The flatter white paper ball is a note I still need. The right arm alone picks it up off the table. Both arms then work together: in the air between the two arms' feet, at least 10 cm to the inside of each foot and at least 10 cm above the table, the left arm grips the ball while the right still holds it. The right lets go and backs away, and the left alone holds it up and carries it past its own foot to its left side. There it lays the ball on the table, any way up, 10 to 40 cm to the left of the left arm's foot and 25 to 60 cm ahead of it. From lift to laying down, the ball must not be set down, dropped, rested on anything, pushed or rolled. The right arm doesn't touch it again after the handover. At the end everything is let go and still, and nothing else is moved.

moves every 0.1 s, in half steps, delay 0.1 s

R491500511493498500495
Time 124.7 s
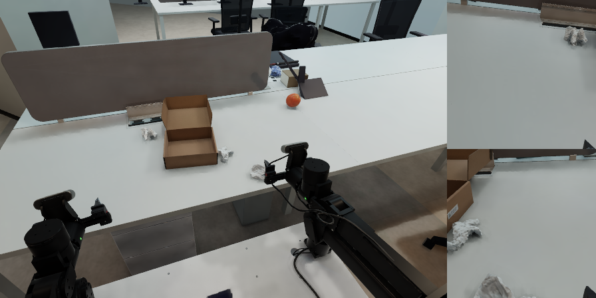C539 R542636397468516593595505531088 L407636349473519595595488529088

R480502520487498501495
R465490537482496505493
R455482549479496508495
R449482558476498508492
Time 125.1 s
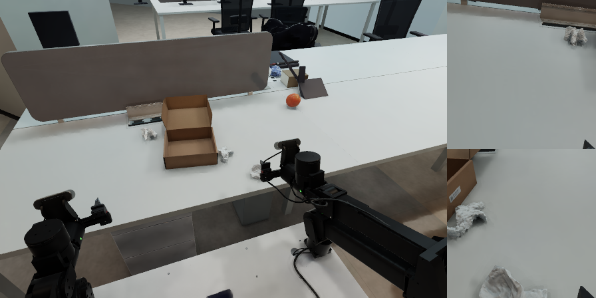C539 R538639402466530589594507533080 L407636349473519595595488529088

R448486557476498508494
R449492555473500509493
R449496555471500508495
R450502553468498506492
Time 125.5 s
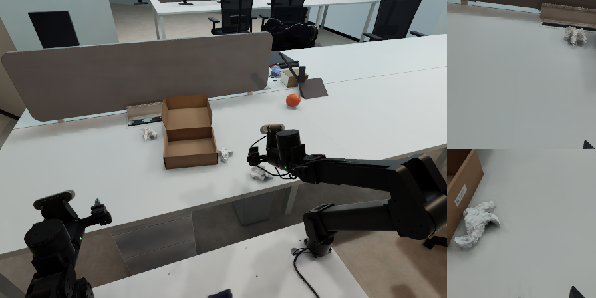C539 R528638413465545582594516531071 L407636349473519595595488529088

R451506552467498503494
R450508549466500502492
R451512547466500502495
R453514544466500502493
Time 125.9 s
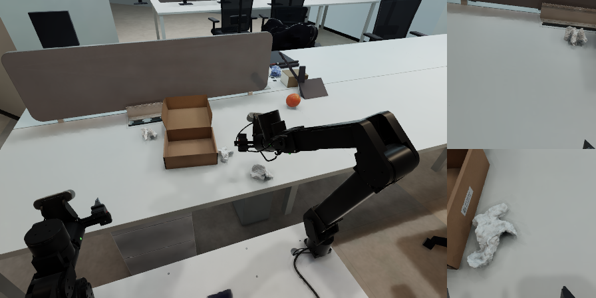C539 R519639424464561571593523527061 L407636349473519595595488529088

R454516542464502501495
R459516538464502501492
R463518533464502501495
R471520524465502499493
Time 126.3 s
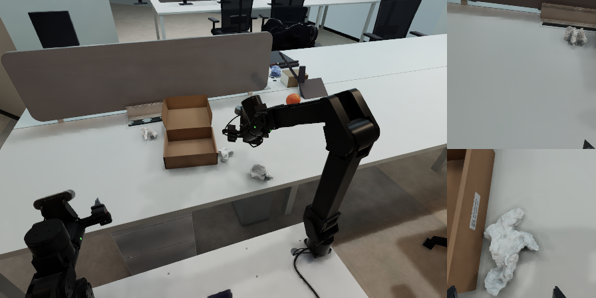C539 R509641433464575556593529521052 L407636349473519595595488529088

R478518519465504499495
R490512508475504498500
R493510503475502498494
R490510505472502496495
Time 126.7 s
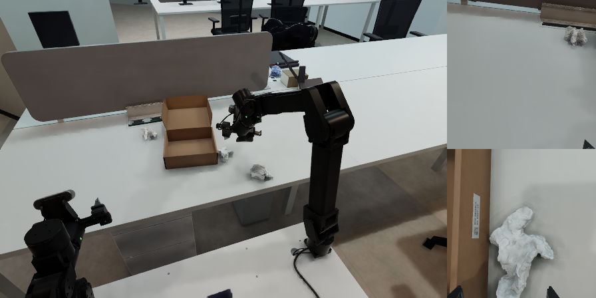C539 R505644438466584542594531514045 L407636349473519595595488529088

R492512505467504496500
R497514498463504495500
R499512494463506495500
R501512491464506494500
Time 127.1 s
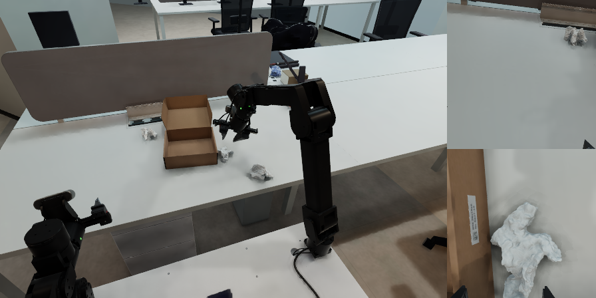C539 R503647441469591526595531506042 L407636349473519595595488529088

R502512489464504494500
R503510488462504493500
R506508487468504494500
R505508484475504494500
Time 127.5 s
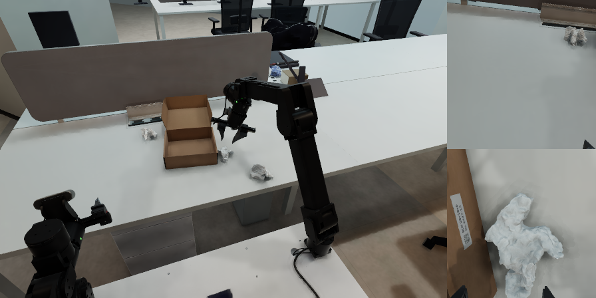C539 R502649442473596508596527497042 L407636349473519595595488529088

R504502486485504498500
R505498489491502499500
R503494492
R503496495
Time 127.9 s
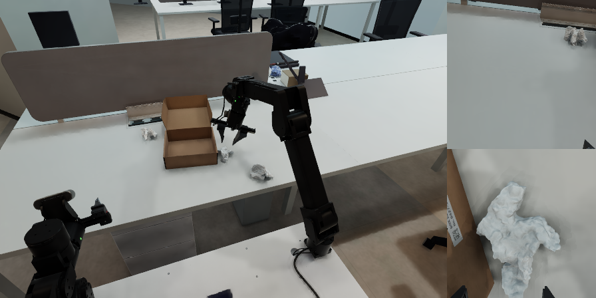C539 R502651441475597501597525494042 L407636349473519595595488529088

R503496495
R503496495
R502496497
hold
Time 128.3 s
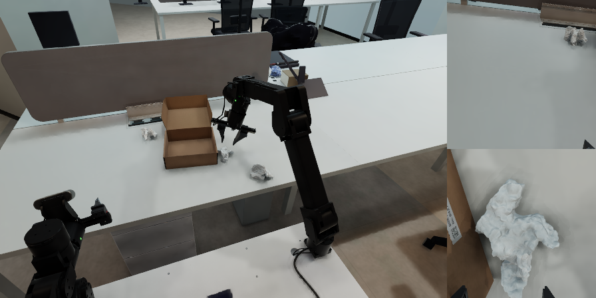C539 R502650441475597500597525493042 L407636349473519595595488529088

hold
hold
hold
R500510496
R501520491501498503500
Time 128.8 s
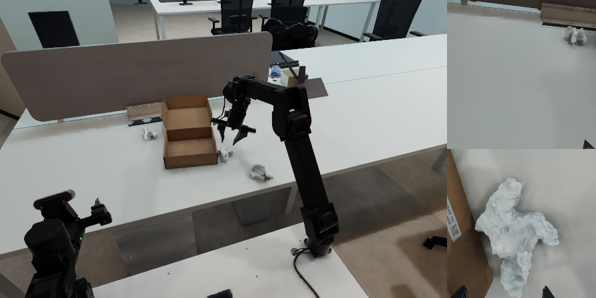C539 R502650440475597499597525493042 L407636349473519595595488529088

R495530490501496506500
R488530497505494508500
R489518502505496508500
R489514502505496508500
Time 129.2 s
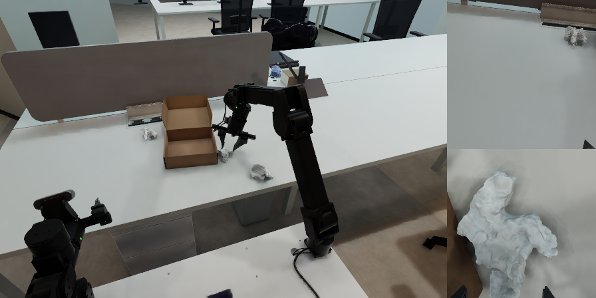C539 R502657438473596498596527494042 L407636349473519595595488529088

R489514502505494508500
R492510502504494505500
R493508503502496504500
R493512500
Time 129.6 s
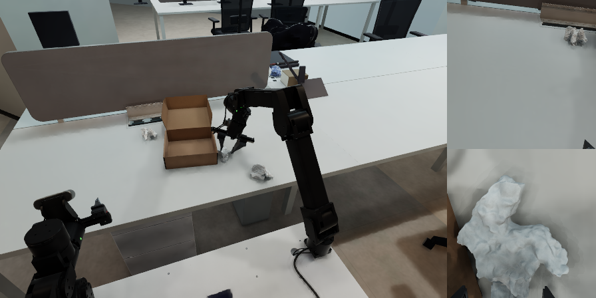C539 R501659438470595498595530497042 L407636349473519595595488529088

R493516500
R493518500
R494516498
R494516498
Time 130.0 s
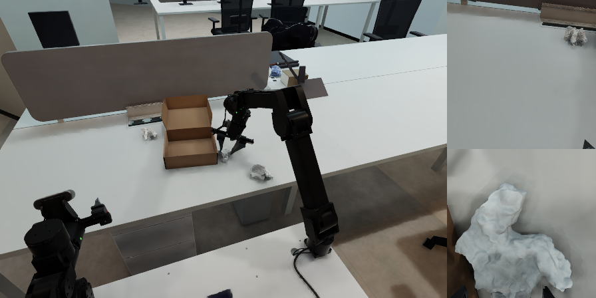C539 R500661439469595499595531497042 L407636349473519595595488529088

R494514498
R494514498
R494510498502500501495
R496508500502500501495
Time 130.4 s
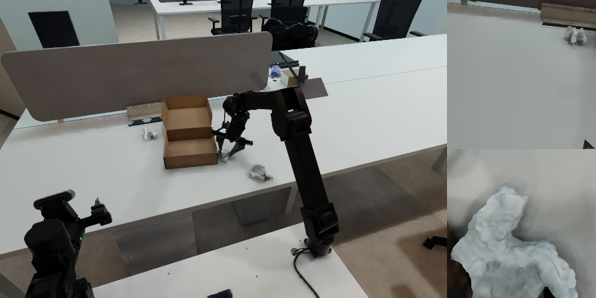C539 R500663439469595499595531498041 L407636349473519595595488529088

R498504499500500500492
R497500501500500500492
R498500499500500500492
R498502499500500500492
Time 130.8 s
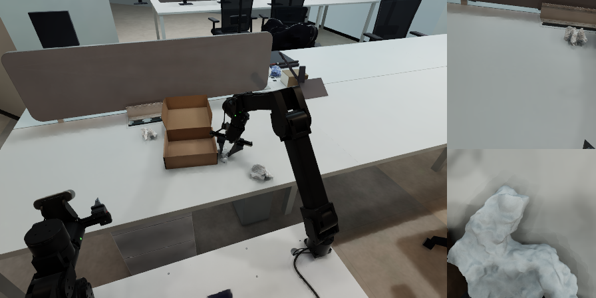C539 R499663438469595499595531498032 L407636349473519595595488529088

R498502499500500500492
R498502499500500500492
R500502500500500500492
R500502500500500500492
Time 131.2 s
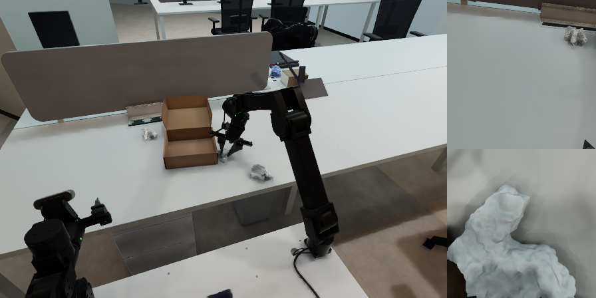C539 R499664439469595499595531498027 L407636349473519595595488529088

R500500500500500500495
R500500500500500500506
hold
hold
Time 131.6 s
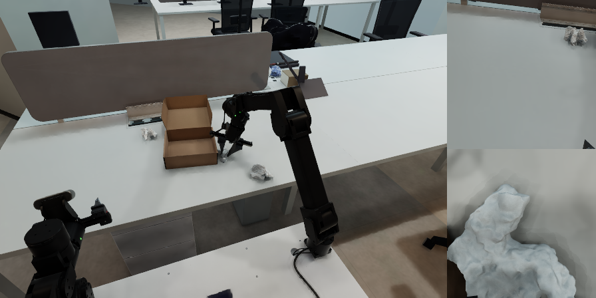C539 R499664439469595499595531498026 L407636349473519595595488529088

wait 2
R506484499 L514498509500502500500
R511466498 L528496515497506501500
R515440495 L539488525499506502495
R517418496 L546480529501506503495
R515432495 L534476524504502500495
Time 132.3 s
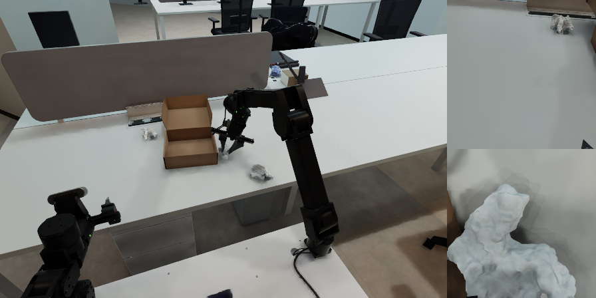C539 R501658438469595498595531497026 L414637352479523595597491523085

R506438483 L533476526504500500494
R500432474 L543478529503504499495
R497438479 L536476525
R483444470 L535474527506502499500
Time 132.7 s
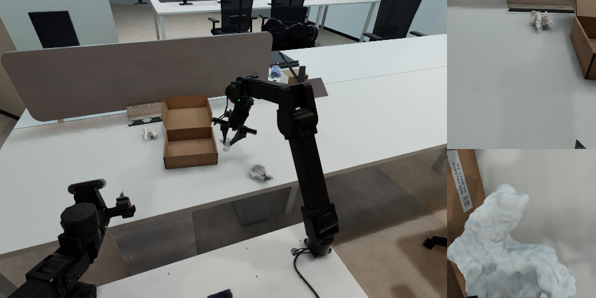C539 R501646436469595499595531498026 L422636357484525596598493518078

R474450460500504500500 L545476531503504499500
R476456463 L538478526503506499500
R470462462 L536478525503504499495
R465470459501506498500 L543482529503506499495
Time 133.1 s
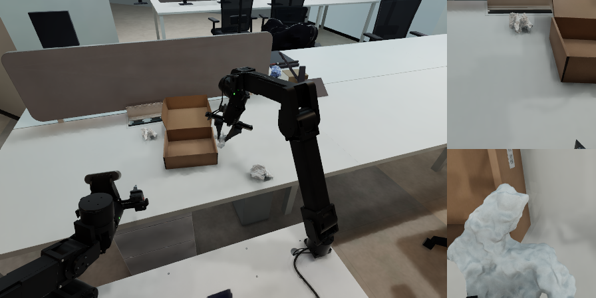C539 R496638429468595499595532497026 L430634362489526596599495513077

R469476464 L539482525503506499495
R463478458 L534480524504504498494
R461482457499506497500 L538480526503506499495
R467484463501506498500 L531484522
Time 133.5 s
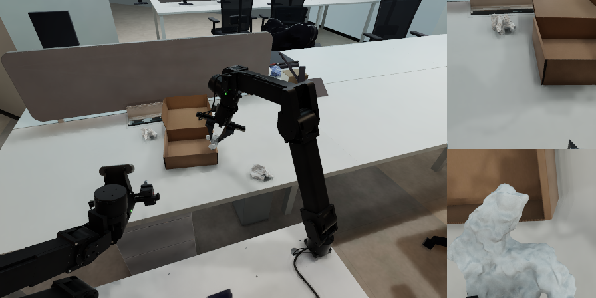C539 R488634421468595499595531495026 L438633366494527596600496508069

R462486459501506498500 L530484519501506498500
R457486459503508499500 L532484520500508500500
R462488467503506499500 L527486517500508500500
R459488464 L528490515500510500495
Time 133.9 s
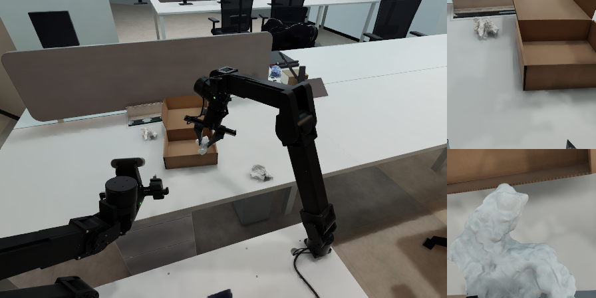C539 R480632412469595499595530493026 L444631370498528596600496503068

R457488463503506499500 L531488518500512500495
R468490472503506499500 L525488513500508500495
R468494475502506501506 L522488514502508501494
R467496474503508499500 L524490515499510502495
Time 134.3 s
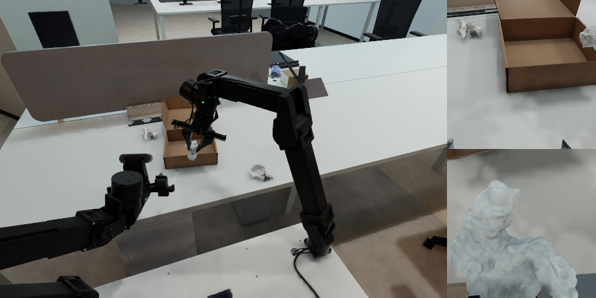C539 R472631405469595499595531492024 L448631373504529596600497497061

R462494471504506500500 L526490514499514502494
R463496472504506500500 L521490511499514502500
R480498490503506499500 L513496506499510502500
R486498496503506499500 L510494506499510502500
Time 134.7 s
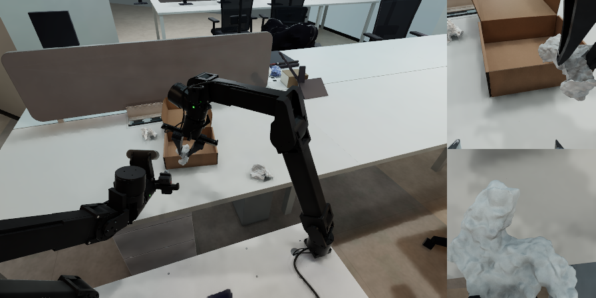C539 R466630398469595501595531490024 L453630375511531595599497489054

R487498494503506499500 L512494507498512503500
R489498495 L508494505499508502500
R488498497503504499500 L508496505499510502500
R489498498503506499500 L508496505499512502500
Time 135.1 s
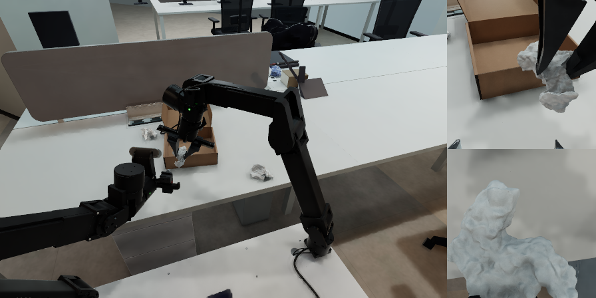C539 R463630396469595501594531488024 L454629375517532593599498483054

R490498496503508499500 L511494505498514503500
R489498495503506499500 L513494506498514503500
R489498498504506500500 L510496506498514503500
R493498500504506500500 L508496505499516502500
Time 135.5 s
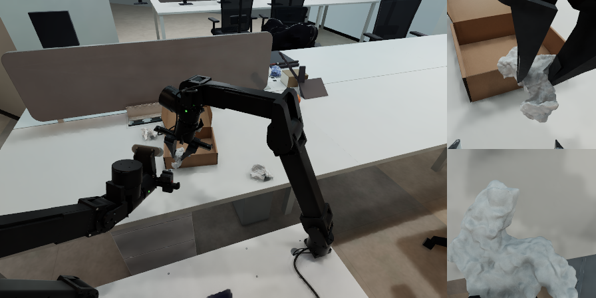C539 R461630394469595502594531485024 L456629376524534591597499475054

R493498500503506499500 L510496504501514503500
R493498500 L511494505501510503500
R496498502 L507494504
R502498504 L502494504
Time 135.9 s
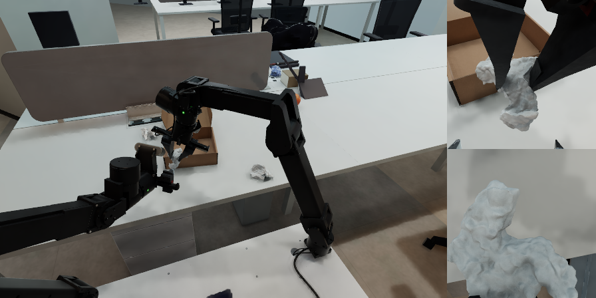C539 R460630393469595503593531483024 L457629377530535589595499468054

R504498505 L499496502
R503498507 L499494502
R503498507 L500494500
R501498506 L500494500
R502500504 L500494500
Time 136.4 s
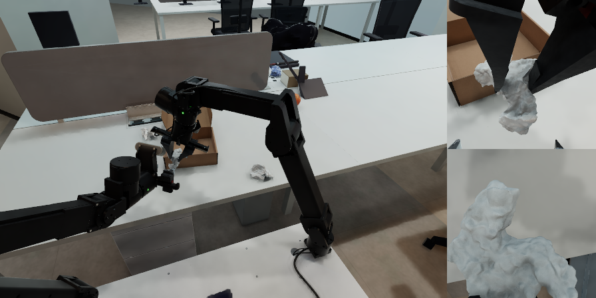C539 R460630393469595503594531483024 L457629377530535589595500468054

L502496501
L500498500
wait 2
L506502506501498498500
L513504513501496498500
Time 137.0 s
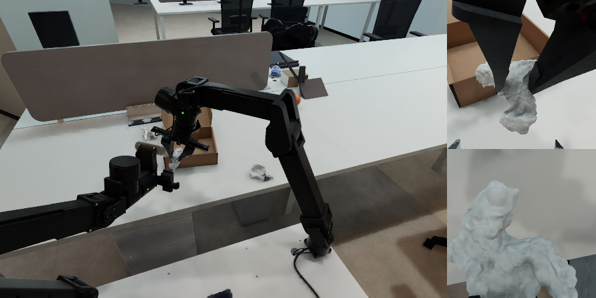C539 R460630394470595504594531483024 L457629377530535589595500468054

L512504522503490499500
L510502525506488499500
L504500517504490498500
L502498515505490496500
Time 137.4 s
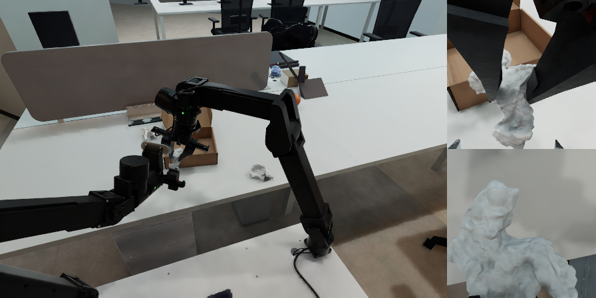C539 R460630394470595504594530483024 L459631380526535590596501471054

L504498517505488496500
L504500517504490498495
L502498515504492498495
L500498514502496497494
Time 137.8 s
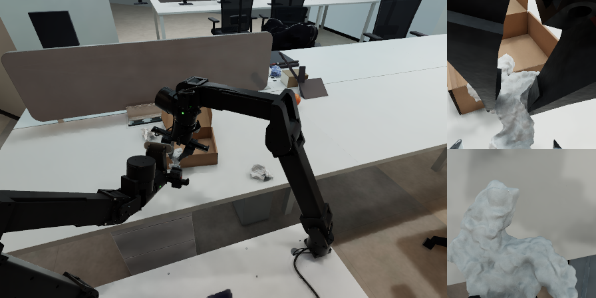C539 R460630394470595504594531483024 L460632383522533592597502476051

L500500514502496497494
L501500513501498498494
L502500511501498498494
L500498507501498498494
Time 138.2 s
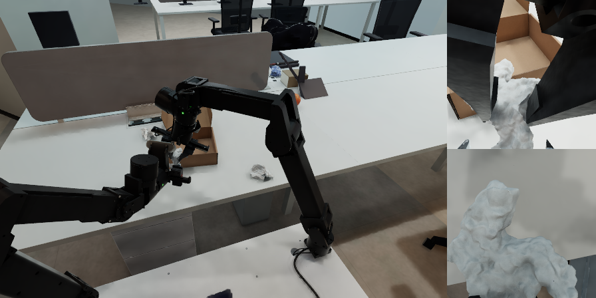C539 R460630394470595504594531483024 L461632385521533592597501477043

L500498504501498498494
L499498502501498498494
L499498502501498498494
L496498502501498498494
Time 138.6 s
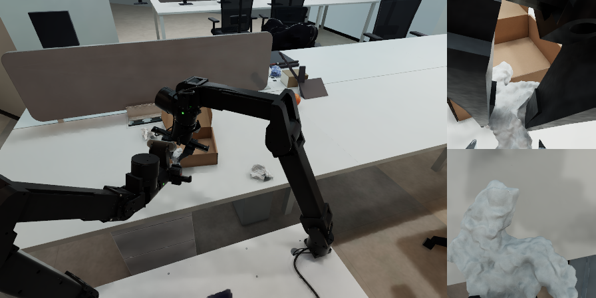C539 R460630394470595504594531483024 L462632386521533592597501477034

L496500502501498498494
L499500502501500498494
L499500502501500498494
L498500499500500500494
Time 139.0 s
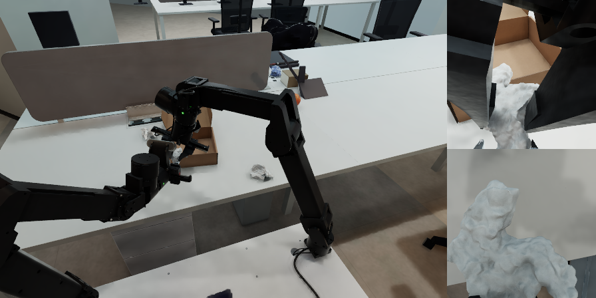C539 R460630394469595504594531483024 L462632386521532592597501477027

L498502499500500500494
L498502499500500500494
L498500499500500500507
hold
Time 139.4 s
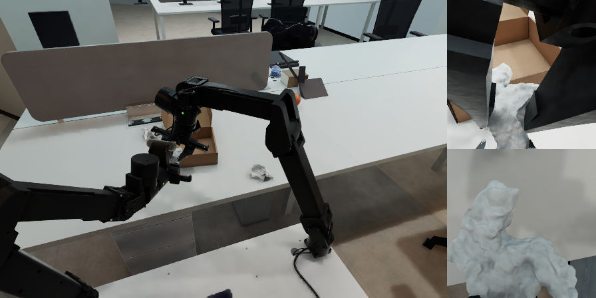C539 R460630394469595504593531483024 L462632386522532592597501477025

hold
hold
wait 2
R500500500500500500524
R500500500500500500524
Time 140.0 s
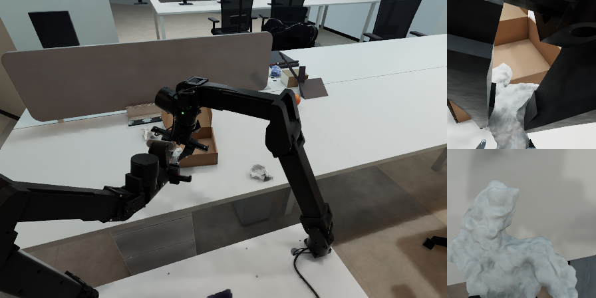C539 R460630394470595504594531483029 L461632386522532592597501477025

R499498502502500501515
hold
R496498502
R496498502
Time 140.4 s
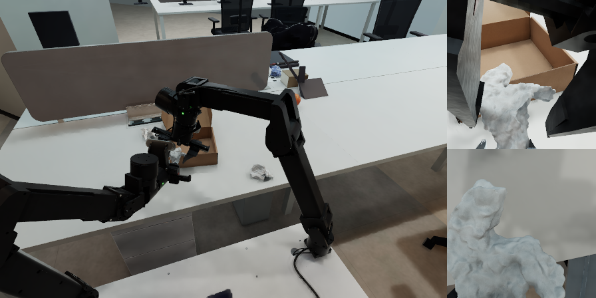C539 R460631394470595504594530482048 L461632386521532592597501477025

R497498501
hold
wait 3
R506488499
R510476499
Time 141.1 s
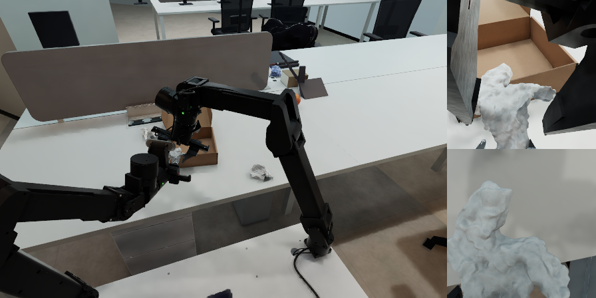C539 R460630394469595505593531483048 L461632386521532592597501477025

R524460499502500501509 L486502496
R535450501502500504509 L470502491498498499500
R543448503504500505509 L449500484498494499500
R544454502505500508505 L437500479498490499500
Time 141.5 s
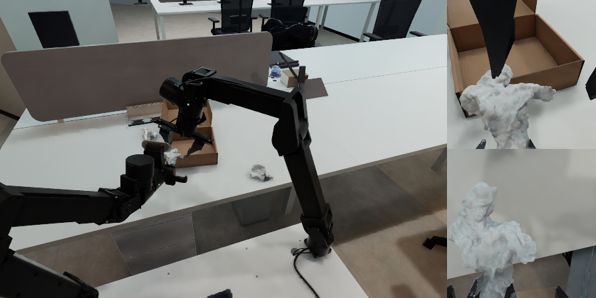C539 R464622394467594507592534483057 L457632385520532592598500479025

R529476499 L455502486497492501500
R528476501501498506505 L455504486497492501500
R532474501503498507505 L442504483496490500500
R527478503501498506500 L454504487497492501500
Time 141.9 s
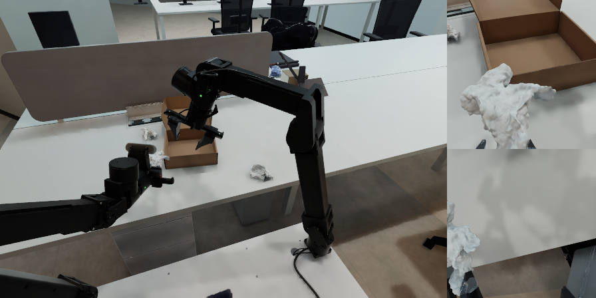C539 R471616395464593510591538483063 L447632382513533593599499486025

R524478503503498507505 L454506487497492501500
R527482503503498507505 L442508483494488501500
R521484501503498507500 L454504487496490502500
R517482503503498507500 L454508487497492501500
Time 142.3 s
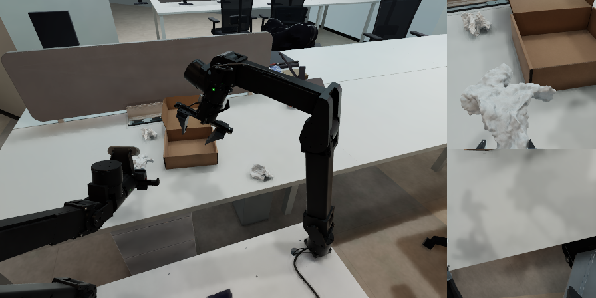C539 R477611396460591513590542484069 L436632379505535593600499495025

R519486503503498507500 L441510484496490500500
R517490503503498507500 L454506490497490501500
R513488501501498506500 L456506491497492501500
R511490502501498506500 L442510487497490501500
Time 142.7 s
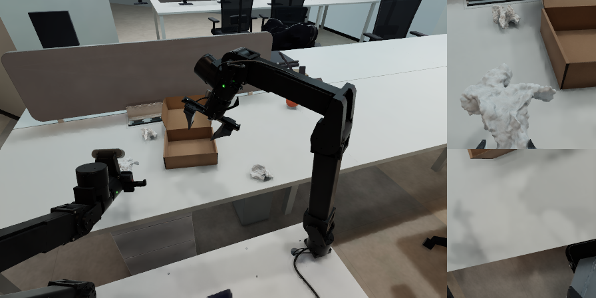C539 R481608396457589516588545486069 L426633377499537593600498502025

R509494501 L453508489497490501500
L455508488497492501500
R496502500 L444510488497490501500
R496502500 L453508492497492501500
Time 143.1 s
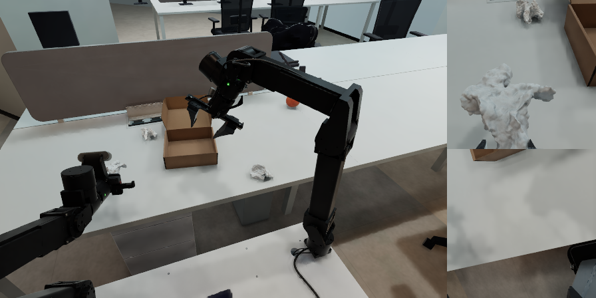C539 R483606397456588516587547486069 L416634375491538592599498510025

R496502500 L456510491497492501500
L444512491497490501500
L455510493499492502500
L457508494499492502500
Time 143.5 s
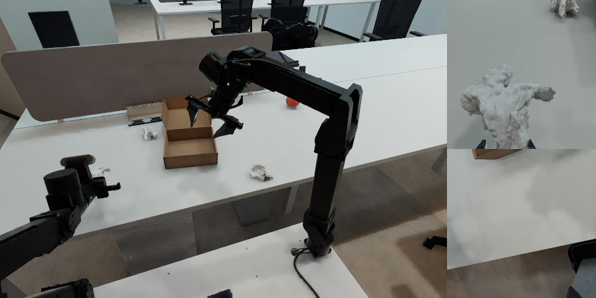C539 R483606397455588516587547486069 L406637372483540590598498519025

L445510494501490503500
L453508496501492503500
L454508497502492501500
L444510495502490501500
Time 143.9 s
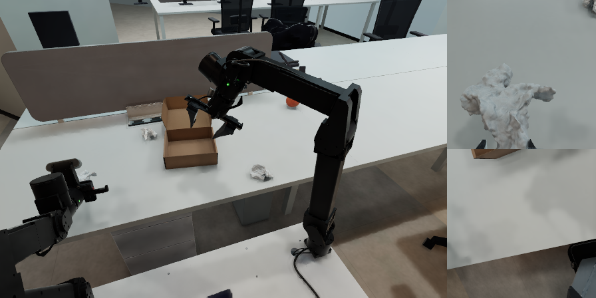C539 R483606397455588515587547486069 L396639371477542588596498527025

L454506497502492501500
L456508498502492504500
L444512498503490502500
L453508499502492504500
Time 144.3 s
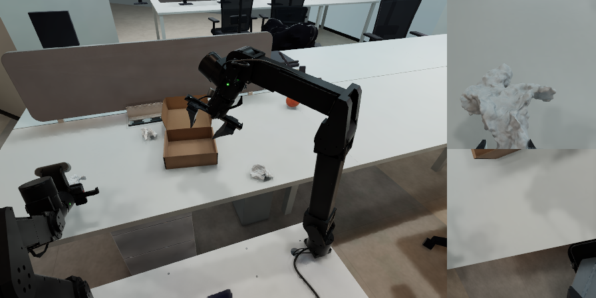C539 R483606397455588515587547486069 L387643370470543585594498534025

L455510500502492504500
L445514501502490504500
L453510499503492502500
L454512502504490505500
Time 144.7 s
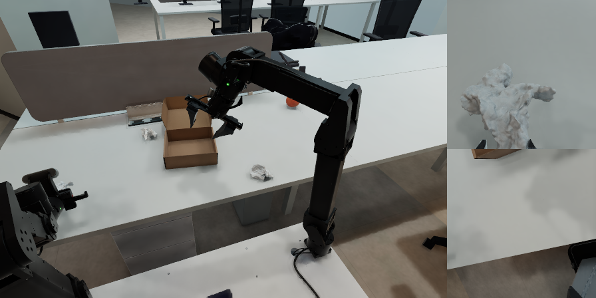C539 R483606397455588515587547486069 L377647368463544582591498542025

L447520502504488505500
L458514499502492504500
L460512500502490504500
L458520502504488505500
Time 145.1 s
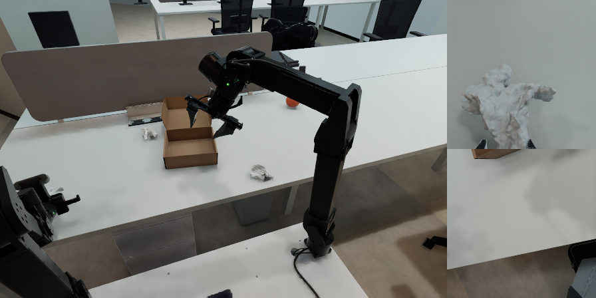C539 R483606397455588515587547486069 L369652368458544579588498548025

L461530499502486504500
L463522498504488505500
L476508501505494503500
L482504503
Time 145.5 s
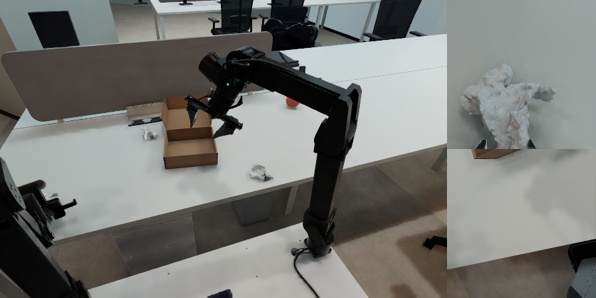C539 R483606397455588515587547486069 L364658367452544576584499554025

L485510502
L490508501
L493504503
L494504506
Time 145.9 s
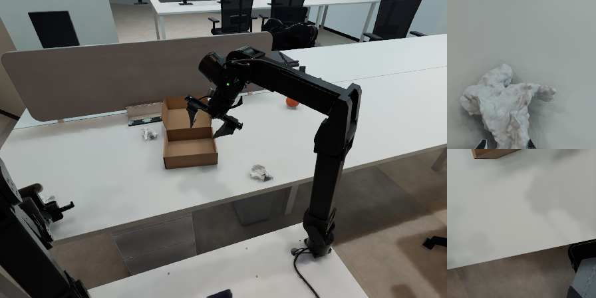C539 R483606397455588515587547486069 L361661367450543575583499555025

L493510503
L493508503
L495506504
L496506502
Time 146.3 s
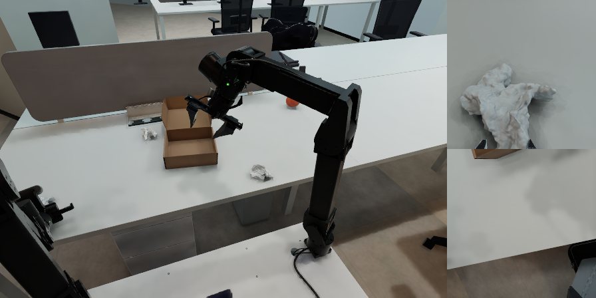C539 R483606397455588515587547486069 L360663367450542576583499555025

L497510501
L497510501
L500506500
hold
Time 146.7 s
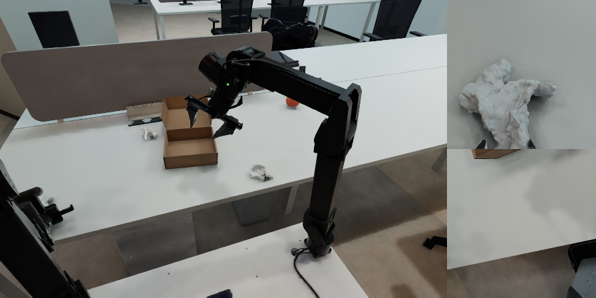C539 R483606397455588515587547486069 L359664367450542576583499555025

hold
hold
L500500500499500502527
L500500500499500502527
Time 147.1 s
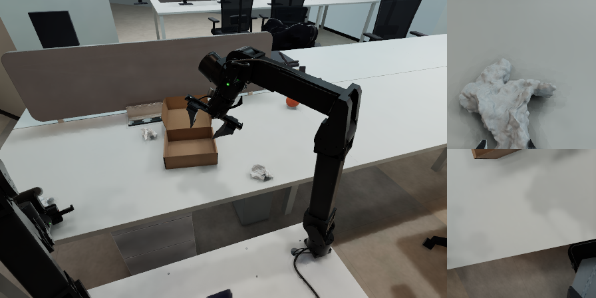C539 R483606397455588515587547486069 L359664367450542576583499555029

L500502500500500500517
hold
hold
hold
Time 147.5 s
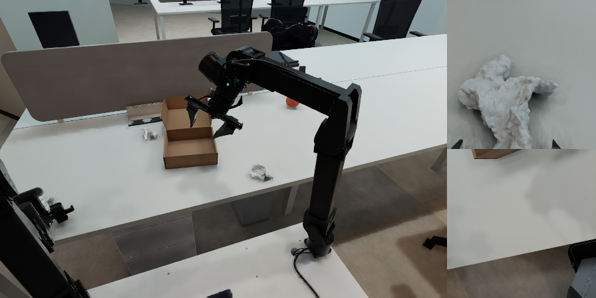C539 R483606397455588515587547486069 L359665367450542576584499555051

hold
L505486492
L511476483
L517460473500500500506
L523454467498502499506
L523454467497502498506
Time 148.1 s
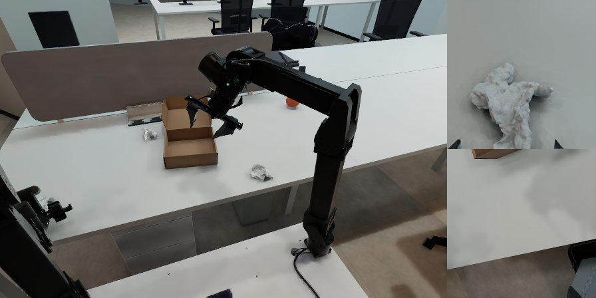C539 R483606397455588515587547486069 L361658363449540576583499555055

L523460472
L519468477496502495500
L517472480496502495500
L512480484
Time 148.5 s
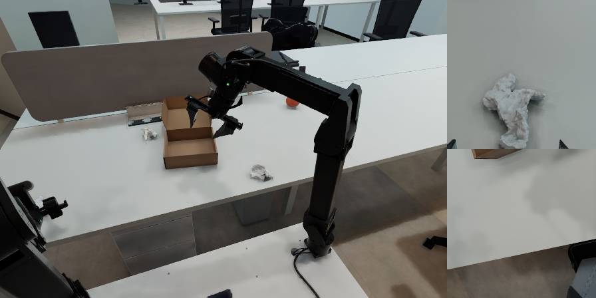C539 R483606397455588515587547486069 L364649359450540577583500555059

L510482488
L506490494
L504496498
hold
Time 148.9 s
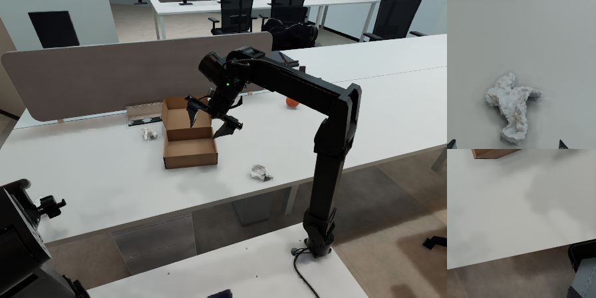C539 R483606397455588515587547486069 L366645356450541576584499555059

hold
hold
hold
hold
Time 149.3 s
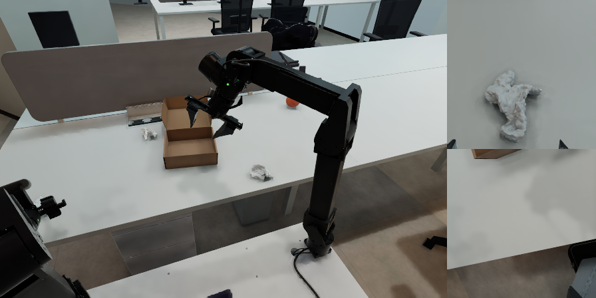C539 R483606397455588515587547486069 L366646356451542576584499555059

hold
hold
hold
hold
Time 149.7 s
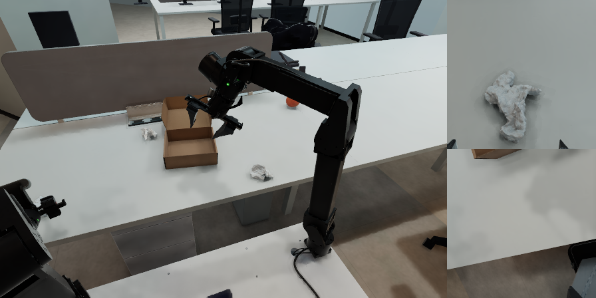C539 R483606397455588515587547486069 L366645356451542576584499555059

hold
hold
hold
hold
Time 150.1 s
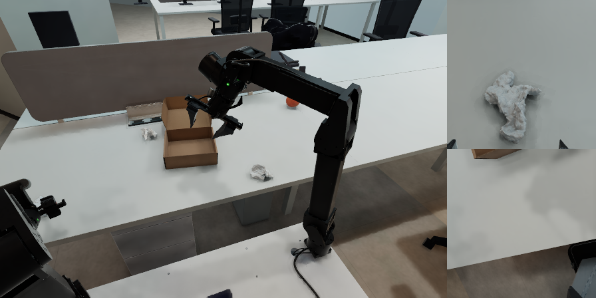C539 R483606397455588515587547486069 L366645356451542576584499555059

hold
hold
hold
hold
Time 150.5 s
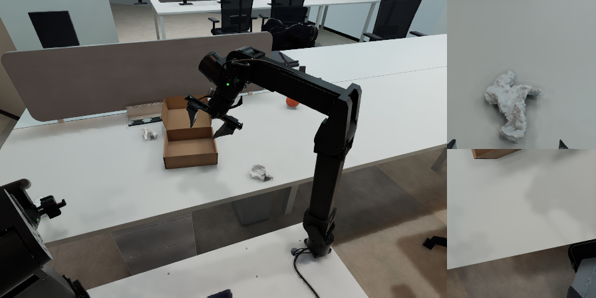C539 R483606397455588515587547486069 L366645356451542576584499555059

hold
hold
hold
hold
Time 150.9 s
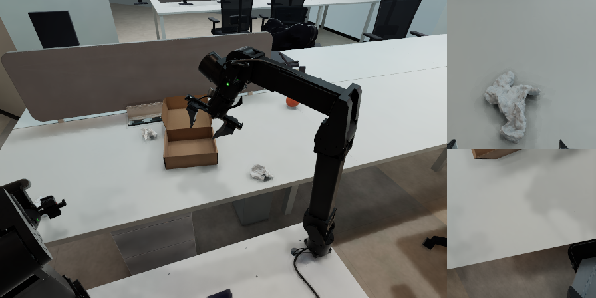C539 R483606397455588515587547486069 L366645356451542576584499555059

done
